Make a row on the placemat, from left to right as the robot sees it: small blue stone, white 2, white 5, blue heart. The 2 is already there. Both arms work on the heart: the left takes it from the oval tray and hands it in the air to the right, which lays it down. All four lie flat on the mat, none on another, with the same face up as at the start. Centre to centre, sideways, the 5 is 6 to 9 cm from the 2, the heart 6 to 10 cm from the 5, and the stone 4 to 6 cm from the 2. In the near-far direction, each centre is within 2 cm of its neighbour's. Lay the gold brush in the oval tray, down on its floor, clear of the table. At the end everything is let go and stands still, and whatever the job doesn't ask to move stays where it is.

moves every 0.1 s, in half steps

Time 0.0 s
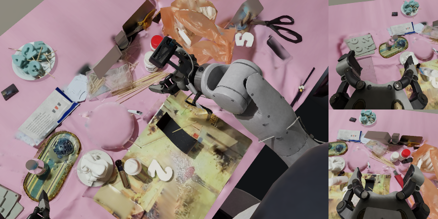C572 R498682340432558544554498584121e598677268 L418678250447557562576500565121e503674162

L505502517497494497494
L510504532495490494493
L523514563492484491481
L527528579489476488485
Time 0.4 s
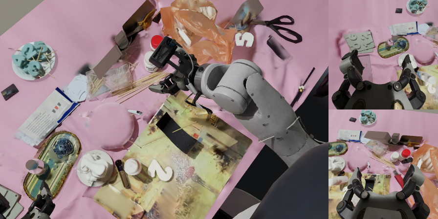C572 R498682340432558544554498584121e598677268 L419681257443563552567500574106e503674171

L537548599487472482473
L537562602487468480480
L538570603488468478470
L533576598488468478479
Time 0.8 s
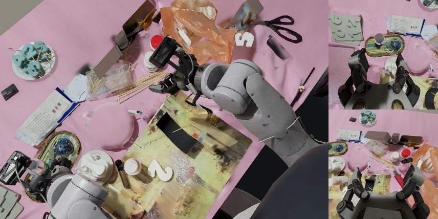C572 R498682340432558544554498584121e598677268 L426695276442576530546500589072e503670193

L527580595488468475486e468460601
L522584589490468477495e455448599
L501576569492474483500
L495572554495482486500
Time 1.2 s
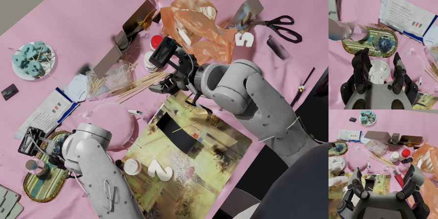C572 R498682340432558544554498584121e598677268 L428712292450585514526499597063e498662211

L485554528496490493500
L484538512
L489518502e480494502
L497506500e486500497
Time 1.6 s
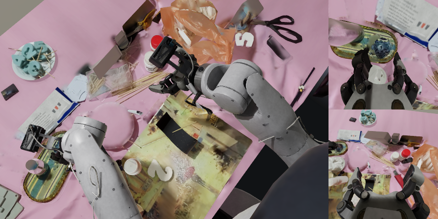C572 R498682340432558544554498584121e598677268 L426719294451587511523500597063e493658216

L494498500
hold
hold
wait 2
L494510503
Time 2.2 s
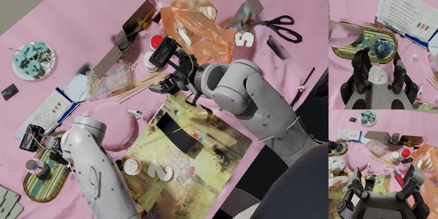C572 R498682340432558544554498584121e598677268 L426719294451586511523500597063e492657216

L489522502
L487526504
L487524504
L490518504
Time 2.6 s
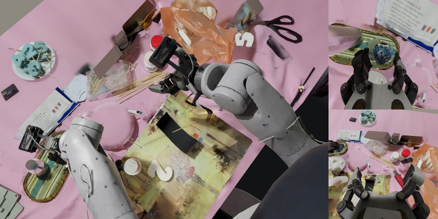C572 R498682340432558544554498584121e598677268 L423724295451586511523500597063e490655218

L494514503
L500506503500500497468
L503502503501500499468
L500498503500500500479
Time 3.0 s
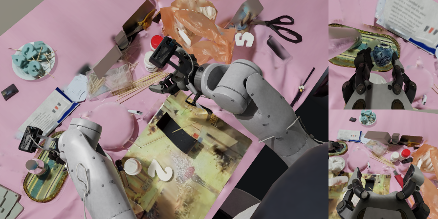C572 R498682340432558544554498584121e598677268 L422725295451587511522500597052e490655218

L501500501500502500479
L503500503501502499479
hold
hold
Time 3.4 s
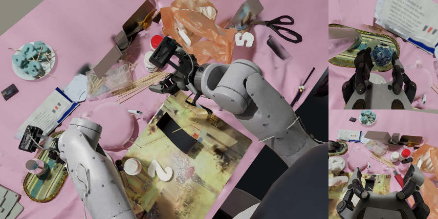C572 R498682340432558544554498584121e597678268 L422725295452587512523500597052e490655218

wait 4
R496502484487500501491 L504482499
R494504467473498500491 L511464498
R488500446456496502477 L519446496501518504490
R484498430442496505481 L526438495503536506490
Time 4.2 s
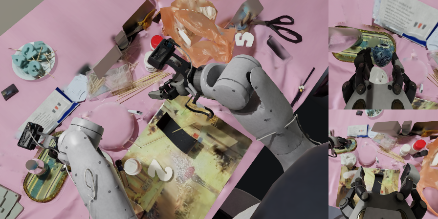C572 R497684331431567526551520583101e593678268 L426717295453587517533499595052e491659213

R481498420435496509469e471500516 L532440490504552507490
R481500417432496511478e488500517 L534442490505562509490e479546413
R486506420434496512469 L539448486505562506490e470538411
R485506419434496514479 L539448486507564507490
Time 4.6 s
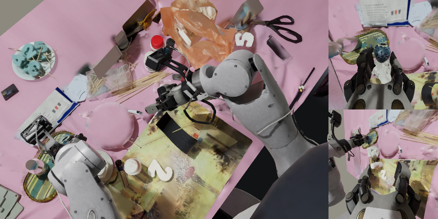C572 R493683312424565490545562564063e589678269 L434705293463584540571498571037e489667198

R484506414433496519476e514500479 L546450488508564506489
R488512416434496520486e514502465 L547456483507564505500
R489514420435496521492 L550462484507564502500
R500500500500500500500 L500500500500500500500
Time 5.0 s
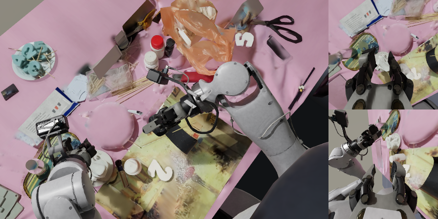C572 R491686298419548466535586537044e590679262 L441698291477581554591497542031e485670187

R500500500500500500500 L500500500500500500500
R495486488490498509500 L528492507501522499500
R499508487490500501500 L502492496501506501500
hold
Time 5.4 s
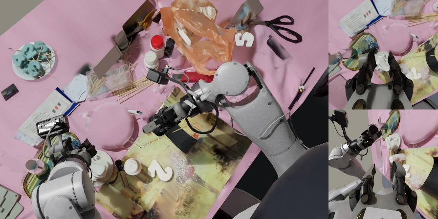C572 R490684297418543464532589534044e590679262 L445697291483581556594496533031e485669187

hold
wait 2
L490514501492492494509
L481526504485486487509
L467540511477478475525
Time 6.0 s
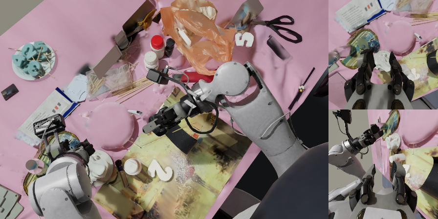C572 R490684297418544464532588534044e590679262 L442702291485587548591493541042e483667192

L454554512469468466521
L456560514469466461519
L460560515472468461509e441422584
L473550509483480475505e454440553
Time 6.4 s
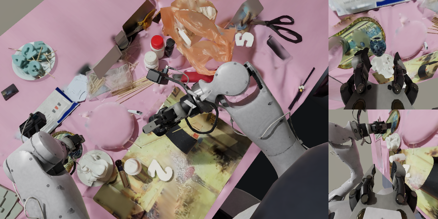C572 R490684297418544464532588534044e590679262 L434714293501596527576482563064e475656208

L481536504492490488500
L499520501497496494500
L501504501
L501496504
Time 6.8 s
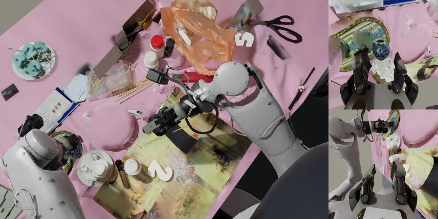C572 R490684297418544464532588534044e590679262 L433718293503597525573480566065e472653211

L501498504
L501498504
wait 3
L500510500496504504500
L500522500491506508500
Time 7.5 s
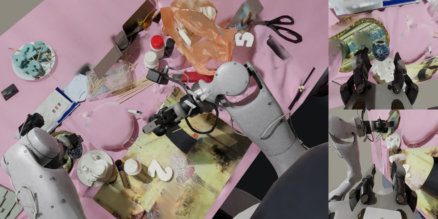C572 R490684297418544464532588534044e590679262 L433720294501597522575484565065e472652212

L503528500493506507500
L501528501496504504500
L499524499
L500516500
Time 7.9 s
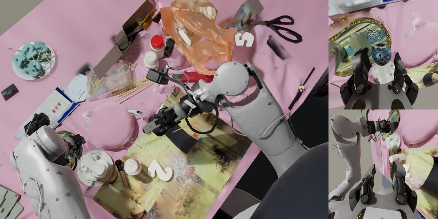C572 R490684297418544464532588534044e590679262 L433725294500598521576486564065e472651213

L500508500500500500468
L500502500500500500468
L500500500500500500479
L500500500500500500479
L500500500500500500479
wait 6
L501480499
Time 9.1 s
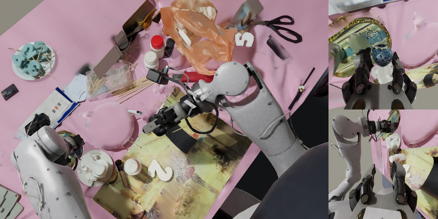C572 R490684297418544464532588534044e591679263 L433724294500598521576486564054e472650214

L500460497
Re530496524 L512450516503522506490
Re538496533 L531448531507542510490
R506506500 L552450542509556513490
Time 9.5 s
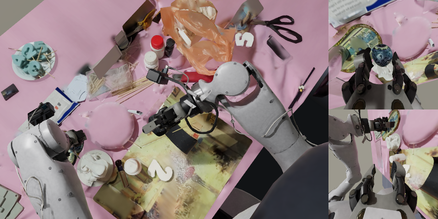C572 R490684297418544464532588534044e594678266 L437714298500597524588488546054e473651213

L563454545511564512490
Re536492533 L574460533511566509490e495506488
Re546490541 L576456523512566510490e489508480
R506506500 L573460503514566512490
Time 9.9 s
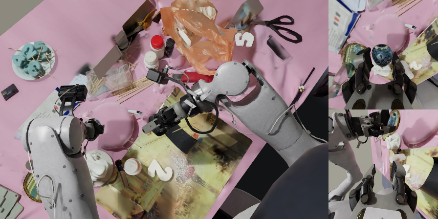C572 R490684297418544464532588534044e598677269 L453705304507595531600493498054e472653210

L580460492515566508490
R498502489490500504500e532490522 L575462475514566503490
R495502477483500508500e536490518 L571464465515566502490e462506450
R499514466477498508500 L560468447516566499490e442498437
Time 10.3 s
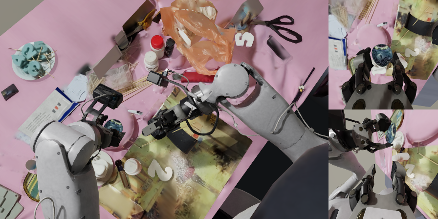C572 R489683294416537460528592527044e601676270 L469696299523590536586498449054e468655202

R496510457470498512500 L549472433514566501490
R494508464471500510500 L535474429513562499490
R495506474477500508500e517496498 L531478428513560496490e430464439
R498504489487500504500e523494517 L512486440509542498490e402422444
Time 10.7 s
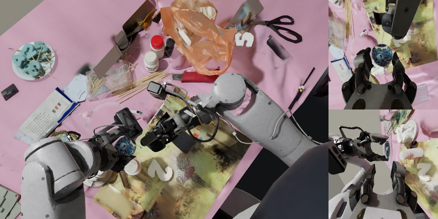C572 R488684287414524454521597511044e602677266 L478690286542585531556503417054e456651191

R503508497 L500492453504530502490
L491500473500516506490
L488504487497504506490
hold
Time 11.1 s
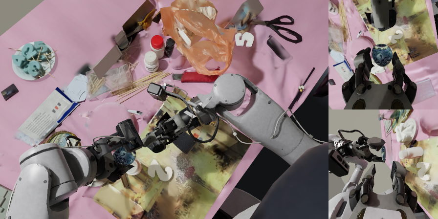C572 R489685287415524454521597511044e603676267 L478690281544586528547504412054e445639186

hold
hold
hold
hold
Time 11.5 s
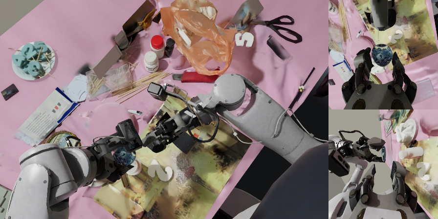C572 R489685287415524454521597511044e604676268 L477690281544586528547504412054e445639186

hold
hold
R486506494
R471510486
R456512476
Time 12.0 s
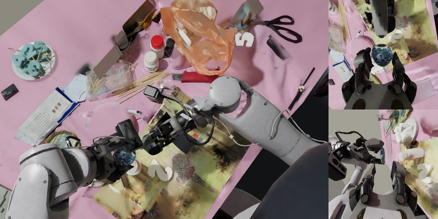C572 R485687285415524454522597510044e602677268 L477690281544586528548504412054e445639186

R447510472
R456506476
R468502483
R483500494501500501461
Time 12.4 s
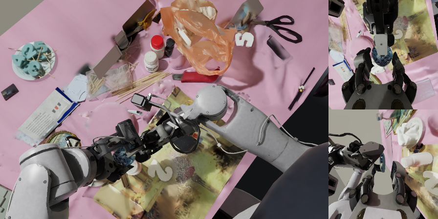C572 R478689281415524454522597510038e597678267 L477690281544586528548504412054e445639186

R493498498501500501461
R499498501503500500475
R499500501503500500492
R499500501500500500492
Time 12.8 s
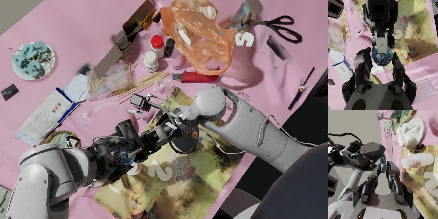C572 R477688281415524454522597511014e597678267 L477690281544586528548504412054e445639186

R499500501500500500492
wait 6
L500500500500500500524
L500500500500500500524
L500500500500500500519
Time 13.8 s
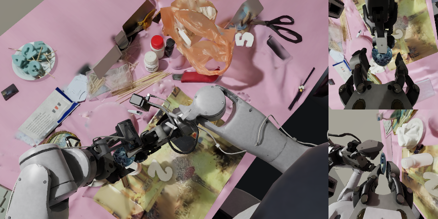C572 R477689281415524454522597511014e596678267 L477690281543586528548504412075e445639186

hold
hold
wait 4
R517494509 L490484495
R535490517 L482466489
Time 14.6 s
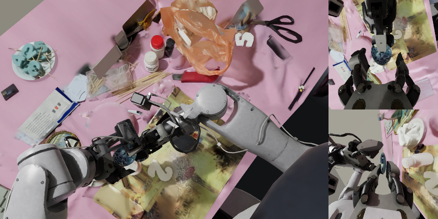C572 R479687282415524454521597511014e599677267 L477688280544585528548504412077e444638185

R572502516503500494490 L458470493498474504494
R597510508506500492490 L441484498497450506494
R620516509506500489490 L439502499496440504489e486486458
R632516514505500487490 L442516502493434504492e493494469
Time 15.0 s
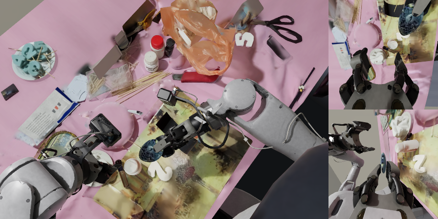C572 R499688285416529454525596513014e613673265 L465685281529587539577503436067e442635179

R635520525506502486490 L445524502491434505488
R632522531508500485490e605438504 L450526505493436504491
R626536539508500485490e597434517 L452528507493436501487
R624550546508500485490 L453528508493434498491
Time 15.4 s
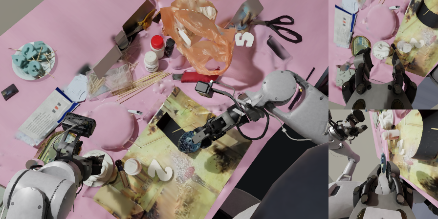C572 R527693293419539456534592519014e631662266 L453690283503590543599503487050e443638178

R604576551505500485490 L454532510493434498488
R583594554505500485490e533466535 L454534510492434500491
R548604546506500486490e515480549 L457534510492434497487
R523610533506500486490 L457536510493434495491
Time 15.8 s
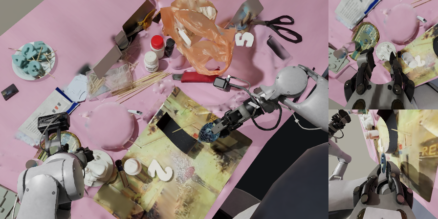C572 R538713302422548459542588523014e635658271 L442697286484592535593502536036e446641185

R498586513502500493490 L457538510493434495489
R484560501 L457538510492434494492e515502549
R483538494e491504519 L460538510493434493495e519502553
R489524494e498498518 L454536510496434496500
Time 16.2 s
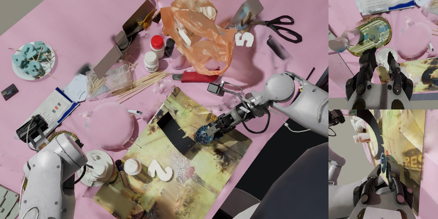C572 R535722302422548459542588522014e632660274 L434704287475594522569501573028e451643194

R499510496500498497518 L457538510497434494500
R501502499500498497518 L459540508496432493500
R501500499501498499515 L462550506498438491500
L479566503501440486500
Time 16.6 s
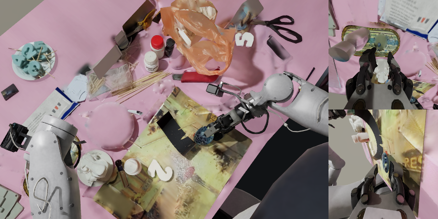C572 R535722302423548459543588523031e632660275 L423711290469595509529501596028e463649206

L487564495498464489500
L504556496499490490500
L500532494
Re504494507 L504512496
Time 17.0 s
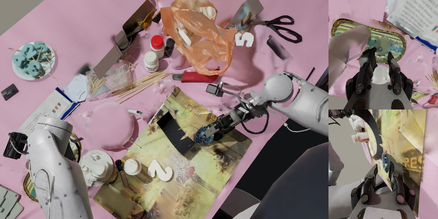C572 R535722302423549459543587523032e632660275 L422720289473596505520500598028e470650213

Re504494507 L503502500
L503502500
hold
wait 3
R507500505502500496500 L497512500
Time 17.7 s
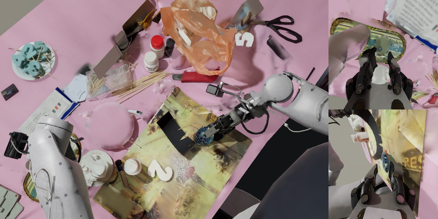C572 R535722302423549459543587523032e633659276 L422720289473596505520500598028e471650213

R512498508505500490500 L493524498
R517498512508500488500 L492526497
R518498511508500488500 L493524498
R519498512508500488500 L494518500
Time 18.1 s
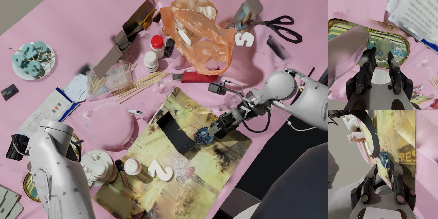C572 R538722303428557461550582527032e635656277 L421725289473596505520500598028e472649215

R522498512506500489500 L497514500
R525498515505500490494 L497506500e512500510
R528500515505500493494 Le512502508
R529502517506500492477 L506502500
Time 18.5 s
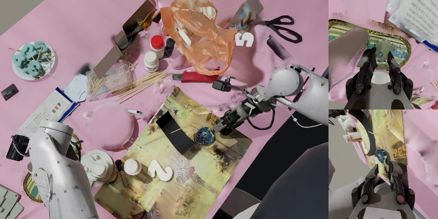C572 R543721306431562463555578529023e638654278 L420727289473596505520500598028e473649216

R531508515506500489480
R517506509503500492489
R507502505
hold
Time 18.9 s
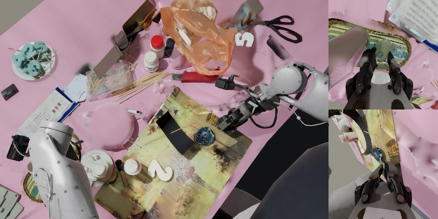C572 R546722307434566464558576531004e639653279 L420727289473596505520500598028e473649216

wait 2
R494506505500492500500 L500502500
R484514509500484500500 L500504500
R477516516501478501500 L500504500500498500473
R475518517501476501500 L500502500500498500473
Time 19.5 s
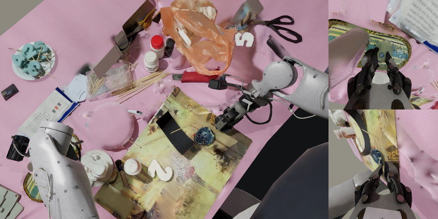C572 R543725308438565456553576537004e635654285 L420727289473596505519500598013e473649216

R477512510503486500500 L501502501500500500485
R479504501503494500500e490494528 L501500501500500500492
R485500489e499488520 L503500500500500497492
R488500487 L503500500501500499492
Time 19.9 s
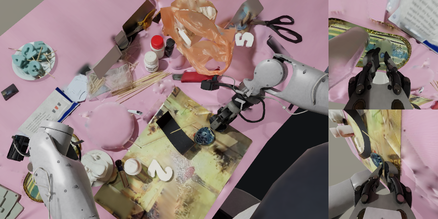C572 R540726308441566454552575541004e632654290 L420727289473596505519500598010e474649216

R485500487
R485500487 Le508500506
R490500493 Le507498507
R496500498 L504502502
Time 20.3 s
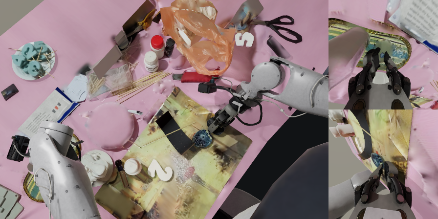C572 R538726306441566454552575541004e632655290 L420727289473596506519500598010e474649216

hold
hold
hold
hold
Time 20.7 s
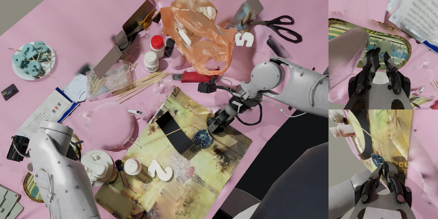C572 R538726306441566454551575541004e632655290 L420727289473596506519500598010e474649216

hold
hold
R517492498503488497500 L507482502
R534486496507476493500 L511464503
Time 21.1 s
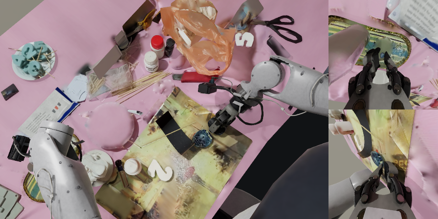C572 R540725306444567451550574544004e632653291 L422725289474596505519500598010e474651215

R534472490527462491508 L516442499500510503492
R528464483546454490508 L525430488500518503492
R521454475554452494512e534426537 L545422469500534503492
R520454471554452494508e530424535 L561418454501550501492e378482376
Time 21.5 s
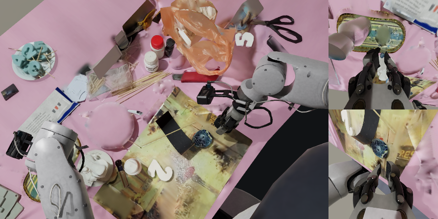C572 R545718303462585462535551579016e637642297 L430711285477597510536498593010e469654203

R526458478551448494513 L576426444501558504492
R526460490551446496510 L582430421497564508492e369422379
R533468515550444501513 L594448419495564507492
R538474533545442502508 L600460432498560504492
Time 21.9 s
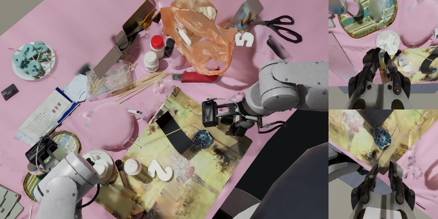C572 R550711305474595485499515599031e642631300 L449699272482596519572500570010e448645182

R552488569539442504511 L610480442501558501492
R559498593535440508507 L613496445501558501492
R570506615532444508511 L618524454499548499492
R572508619531444510507 L618542462499540499492e502504487
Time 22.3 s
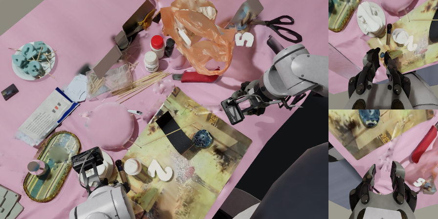C572 R561710325470595498453487588044e647628293 L472700262490596525592500538010e448646174

R573508626529444511511 L610566480500524500492e514516512
R571508627529442511507e506440524 L598580494500508500492
R578506638530430503512e490410569 L580584510
R586508652530416494508e472412591 L562586519
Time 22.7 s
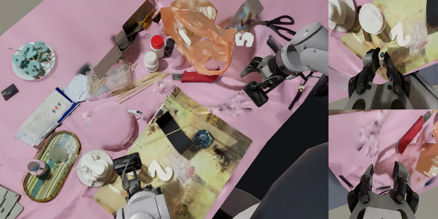C572 R571711350462592506429466562059e645621297 L491718263491596527595500532010e454653177

R585504663524408478513e440424621 L529572520
R581500670517406462509e410438638 L512558513
R564494664509418448513e381448642 L500536508
R541488647505436444508e362458630 L501522504e521520497
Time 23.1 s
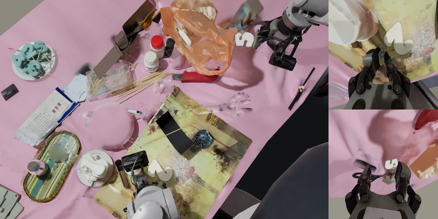C572 R584710376484599500403485518072e634612315 L492726265491596526595500532010e459657179

R505494594502462460508 L498510504500500500514e517516495
R502492561504478475500 L501504501500498500514
R499494531503488489500 L500498503500498500511
R500498508e483490511
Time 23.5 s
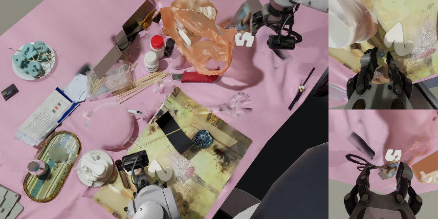C572 R585709387500600500400500503078e620609325 L493727265492596526595500532022e461659178

R500502500e491490505
R497498503
R494498503
hold
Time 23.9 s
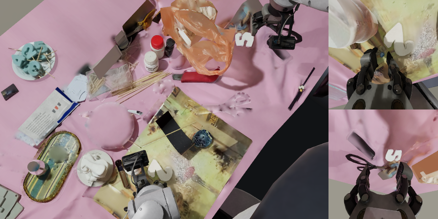C572 R585709387500600500400500503078e619608326 L493727265492596525595500532022e461659179

hold
hold
hold
hold
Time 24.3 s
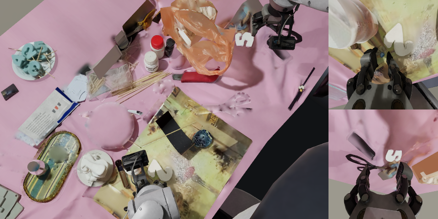C572 R585709387500600500400500503078e618608326 L492727265491596526595500532022e461658178

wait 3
R488512508504498499500 L502486496
R478524518510496499500 L503470489
R464542525516490499500 L469462490510498505500
R455552534518488499500 L437464493518496508500
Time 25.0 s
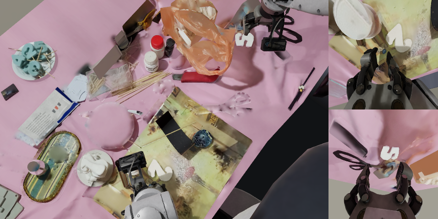C572 R579715392499600510400499499078e614609328 L489721264490595530594500534022e458657175

R468550521511492498500 L418478497519492509500
R486544508504496499500e448502518 L421490497518492508500e508504432
R497526503e464492511 L445506499513496505500e519514453
R504506504 L467518500507496502500
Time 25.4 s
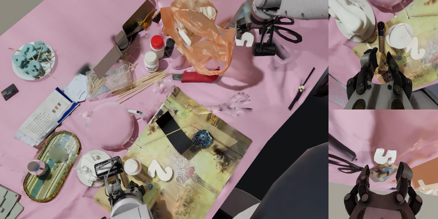C572 R575722394499599513400499496078e606609331 L475719265483590540593500538022e458657165

L487514501
L496506498
hold
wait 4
R500518503 L501512504
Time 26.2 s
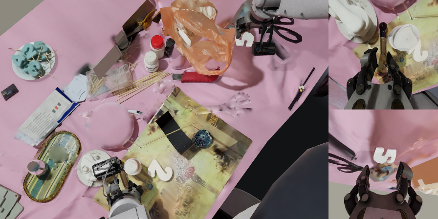C572 R575722395499599514400499496078e605610331 L474721265483590541592500538022e459657164

R497534506500500497500 L500522511
R499536501 L501526513
R497528500 L500524511
R500514500500500500469e473496506 L500520508
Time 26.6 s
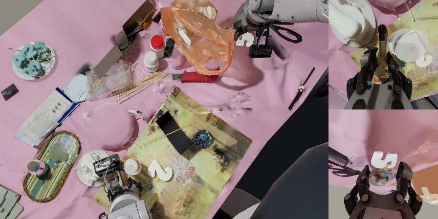C572 R575728395499599513400500497073e600613332 L473725268483590541592500538022e461659166

R500506500500500500469e476488506 L500516506e520514504
R503498503500498497480 L501508504499500499478e517512501
R499498501500498500484 L503504500499500499478
R500498500500500500484 L500500500500500500484
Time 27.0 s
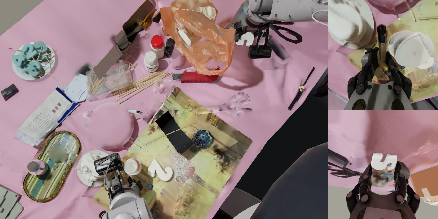C572 R575728396500599513400500496064e598611333 L473727268484590540593500538017e463660166

R500500500500500500484 L500500500500500500485
L500500500500500500485
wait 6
R513486491 L500482489
R525470480 L499464479
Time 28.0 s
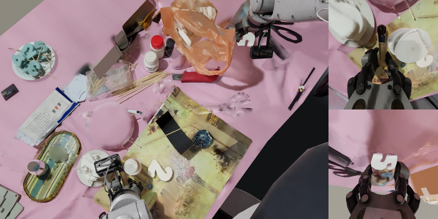C572 R576727394500599513400501495064e602610331 L474725267484590540593500538017e462659165

R519462444498512510490 L489456461497510506490
R506462413499520520490 L481456447494518511490
R493464381496524528490 L451464426489536524490e460448436
R486462366494528532490e686618353 L429472411486552532490
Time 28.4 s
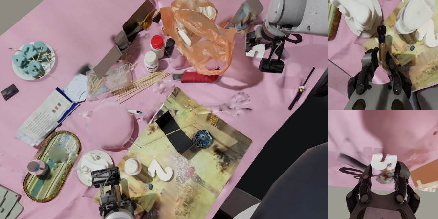C572 R581720376494599513401493507064e626610320 L468717254482591538598513517017e455651155

R469464360493526537490 L397478418489554538490
R453462358496528539490e601606344 L382480437494556541490
R453468361492520527490 L368486472498556542490
R450478364489508515490 L364494497501554540490
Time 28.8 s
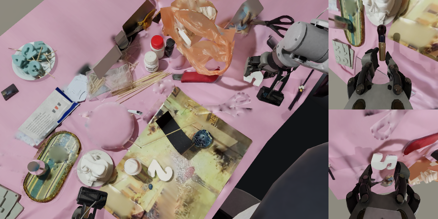C572 R573713349477597511406475523064e646627296 L444714245474585546588540475017e449637143

R427484377491496508490 L368502534503536527490
R414490383489490502490 L375510556502518517490
R408494386487484498490 L401512581502508509490e493538566
R410496390489478494490 L422516586e498544578
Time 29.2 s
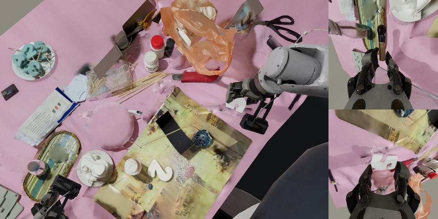C572 R553712322475597500405475519064e638619306 L420718258472582550579549463017e446638152

R407496393490478493490e401420635 L453528570
R404492399492478494490 L470536547
R412494396493476490490 L486532524
R412498390493474487490e271402597 L492520515
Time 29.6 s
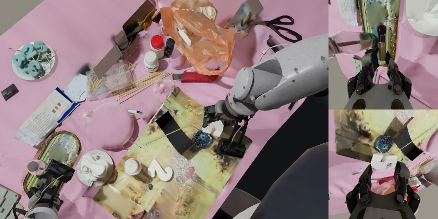C572 R536710306476597492404477513064e613602327 L416724265472582550579550464017e447643160

R409502377492472488490 L497508508500500500514
R411504380493474490490 L498500504500500500513
R427512388509488483490 L500498503501500501510
R442520390524500478490
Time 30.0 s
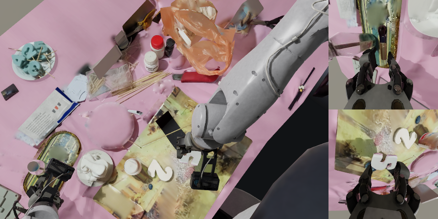C572 R519711285487599494401487506064e573599332 L416724265471581551579550464028e447643161

R476532416531504474490
R502542449534508474490e333518425
R508548485523506484490e389506439
R502550514513498493490
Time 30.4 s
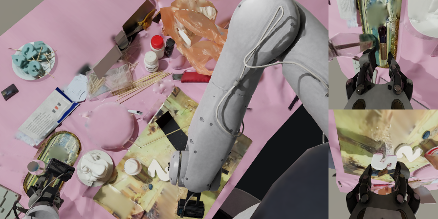C572 R518719278500599512401499510064e545603321 L416724265471581551579550464028e447643161

R503546527
R503540524e479498484
R505522514e481490485
R501504510
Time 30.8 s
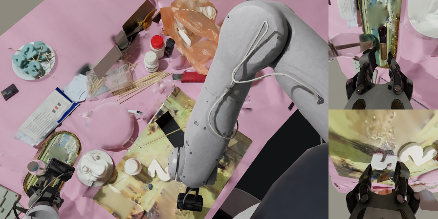C572 R519726281501599514401500510064e542604319 L416724265471581551579550464028e447643161

hold
hold
hold
R494504511500504500490 L505484490
R488510522500506500490 L511470482
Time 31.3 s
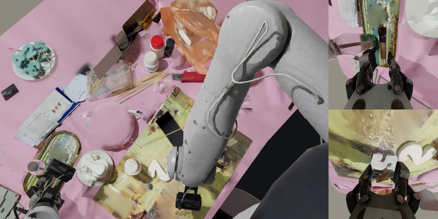C572 R517726283501599514401500512064e541603319 L417722264471581551579550464028e447642159

R486510526499508499490 L510448466500500500505
R488508522499510499490e484482485 L512434457500500500505
R487506518500510500490e477478481 L503422451500500500511
R483502523503506500490 L501420448500500500509
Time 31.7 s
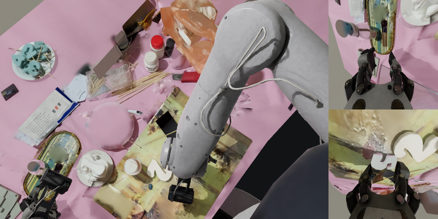C572 R515728287503599512402500518064e539601317 L419709256472581551579550465037e445635149

R491500514503502500514 L495436459500500500505
R498500504501500499511 L497454470
R501500499500500500508e488488487 L498476486
Re489488488 L497490497
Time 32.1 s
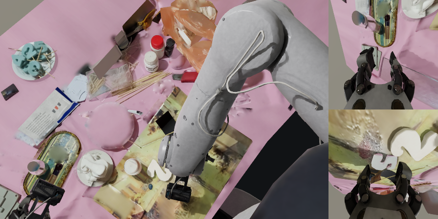C572 R514728287503599513402500520074e538600316 L419701251472581551579550465040e445630143

hold
hold
hold
hold
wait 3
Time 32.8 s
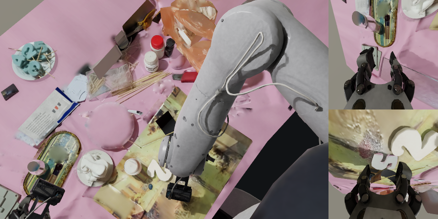C572 R514728287503599513402500519074e538599315 L419701251472581551579550464040e445630143

hold
R500482500
R499466499
R494444505
R494430511
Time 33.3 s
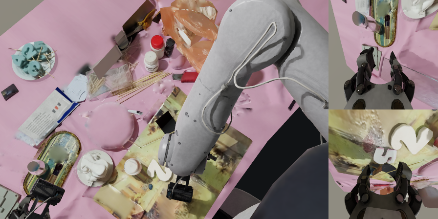C572 R514720288503599513402501519074e541593316 L419701251472581551579550464040e445630143

R490430545
R487438575
R486444597
R487448604
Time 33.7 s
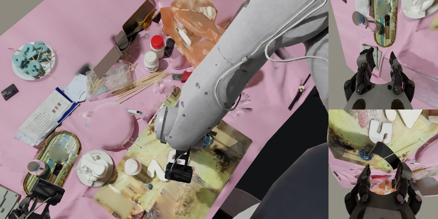C572 R513708301503599512402501518074e550583320 L419701251472581551579550464040e445630143

R488452599
R488458587
R492470562
R494478544
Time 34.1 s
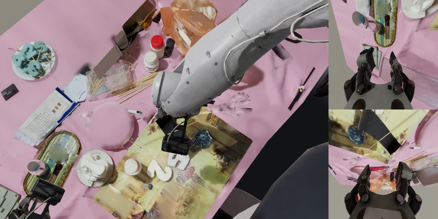C572 R511701316503599513402500519074e558578322 L419701251472581551579550464040e445630143

R498490521
R498496510
hold
hold
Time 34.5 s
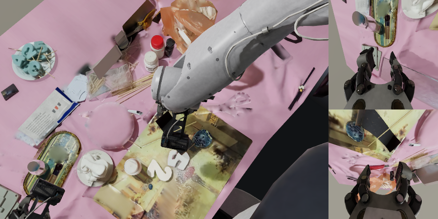C572 R511700318503599513402500519074e559577322 L419701251472581551579550464040e445630143

hold
hold
hold
hold
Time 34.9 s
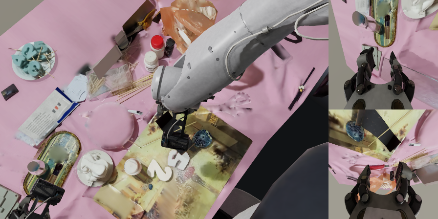C572 R511700318503599513402500519074e559577322 L419701251472581551579550464040e445630143

hold
hold
hold
hold
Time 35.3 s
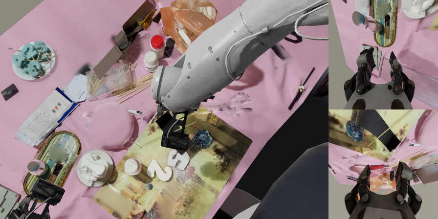C572 R511700318503599513402500519074e559577322 L419701251472581551579550464040e445630143

hold
hold
hold
hold
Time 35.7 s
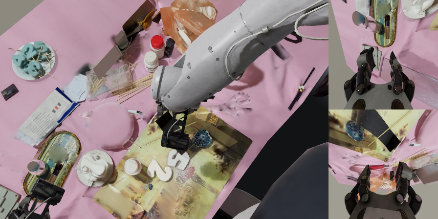C572 R511700318503599513402500519074e559577322 L419701251472581551579550464040e445630143

done
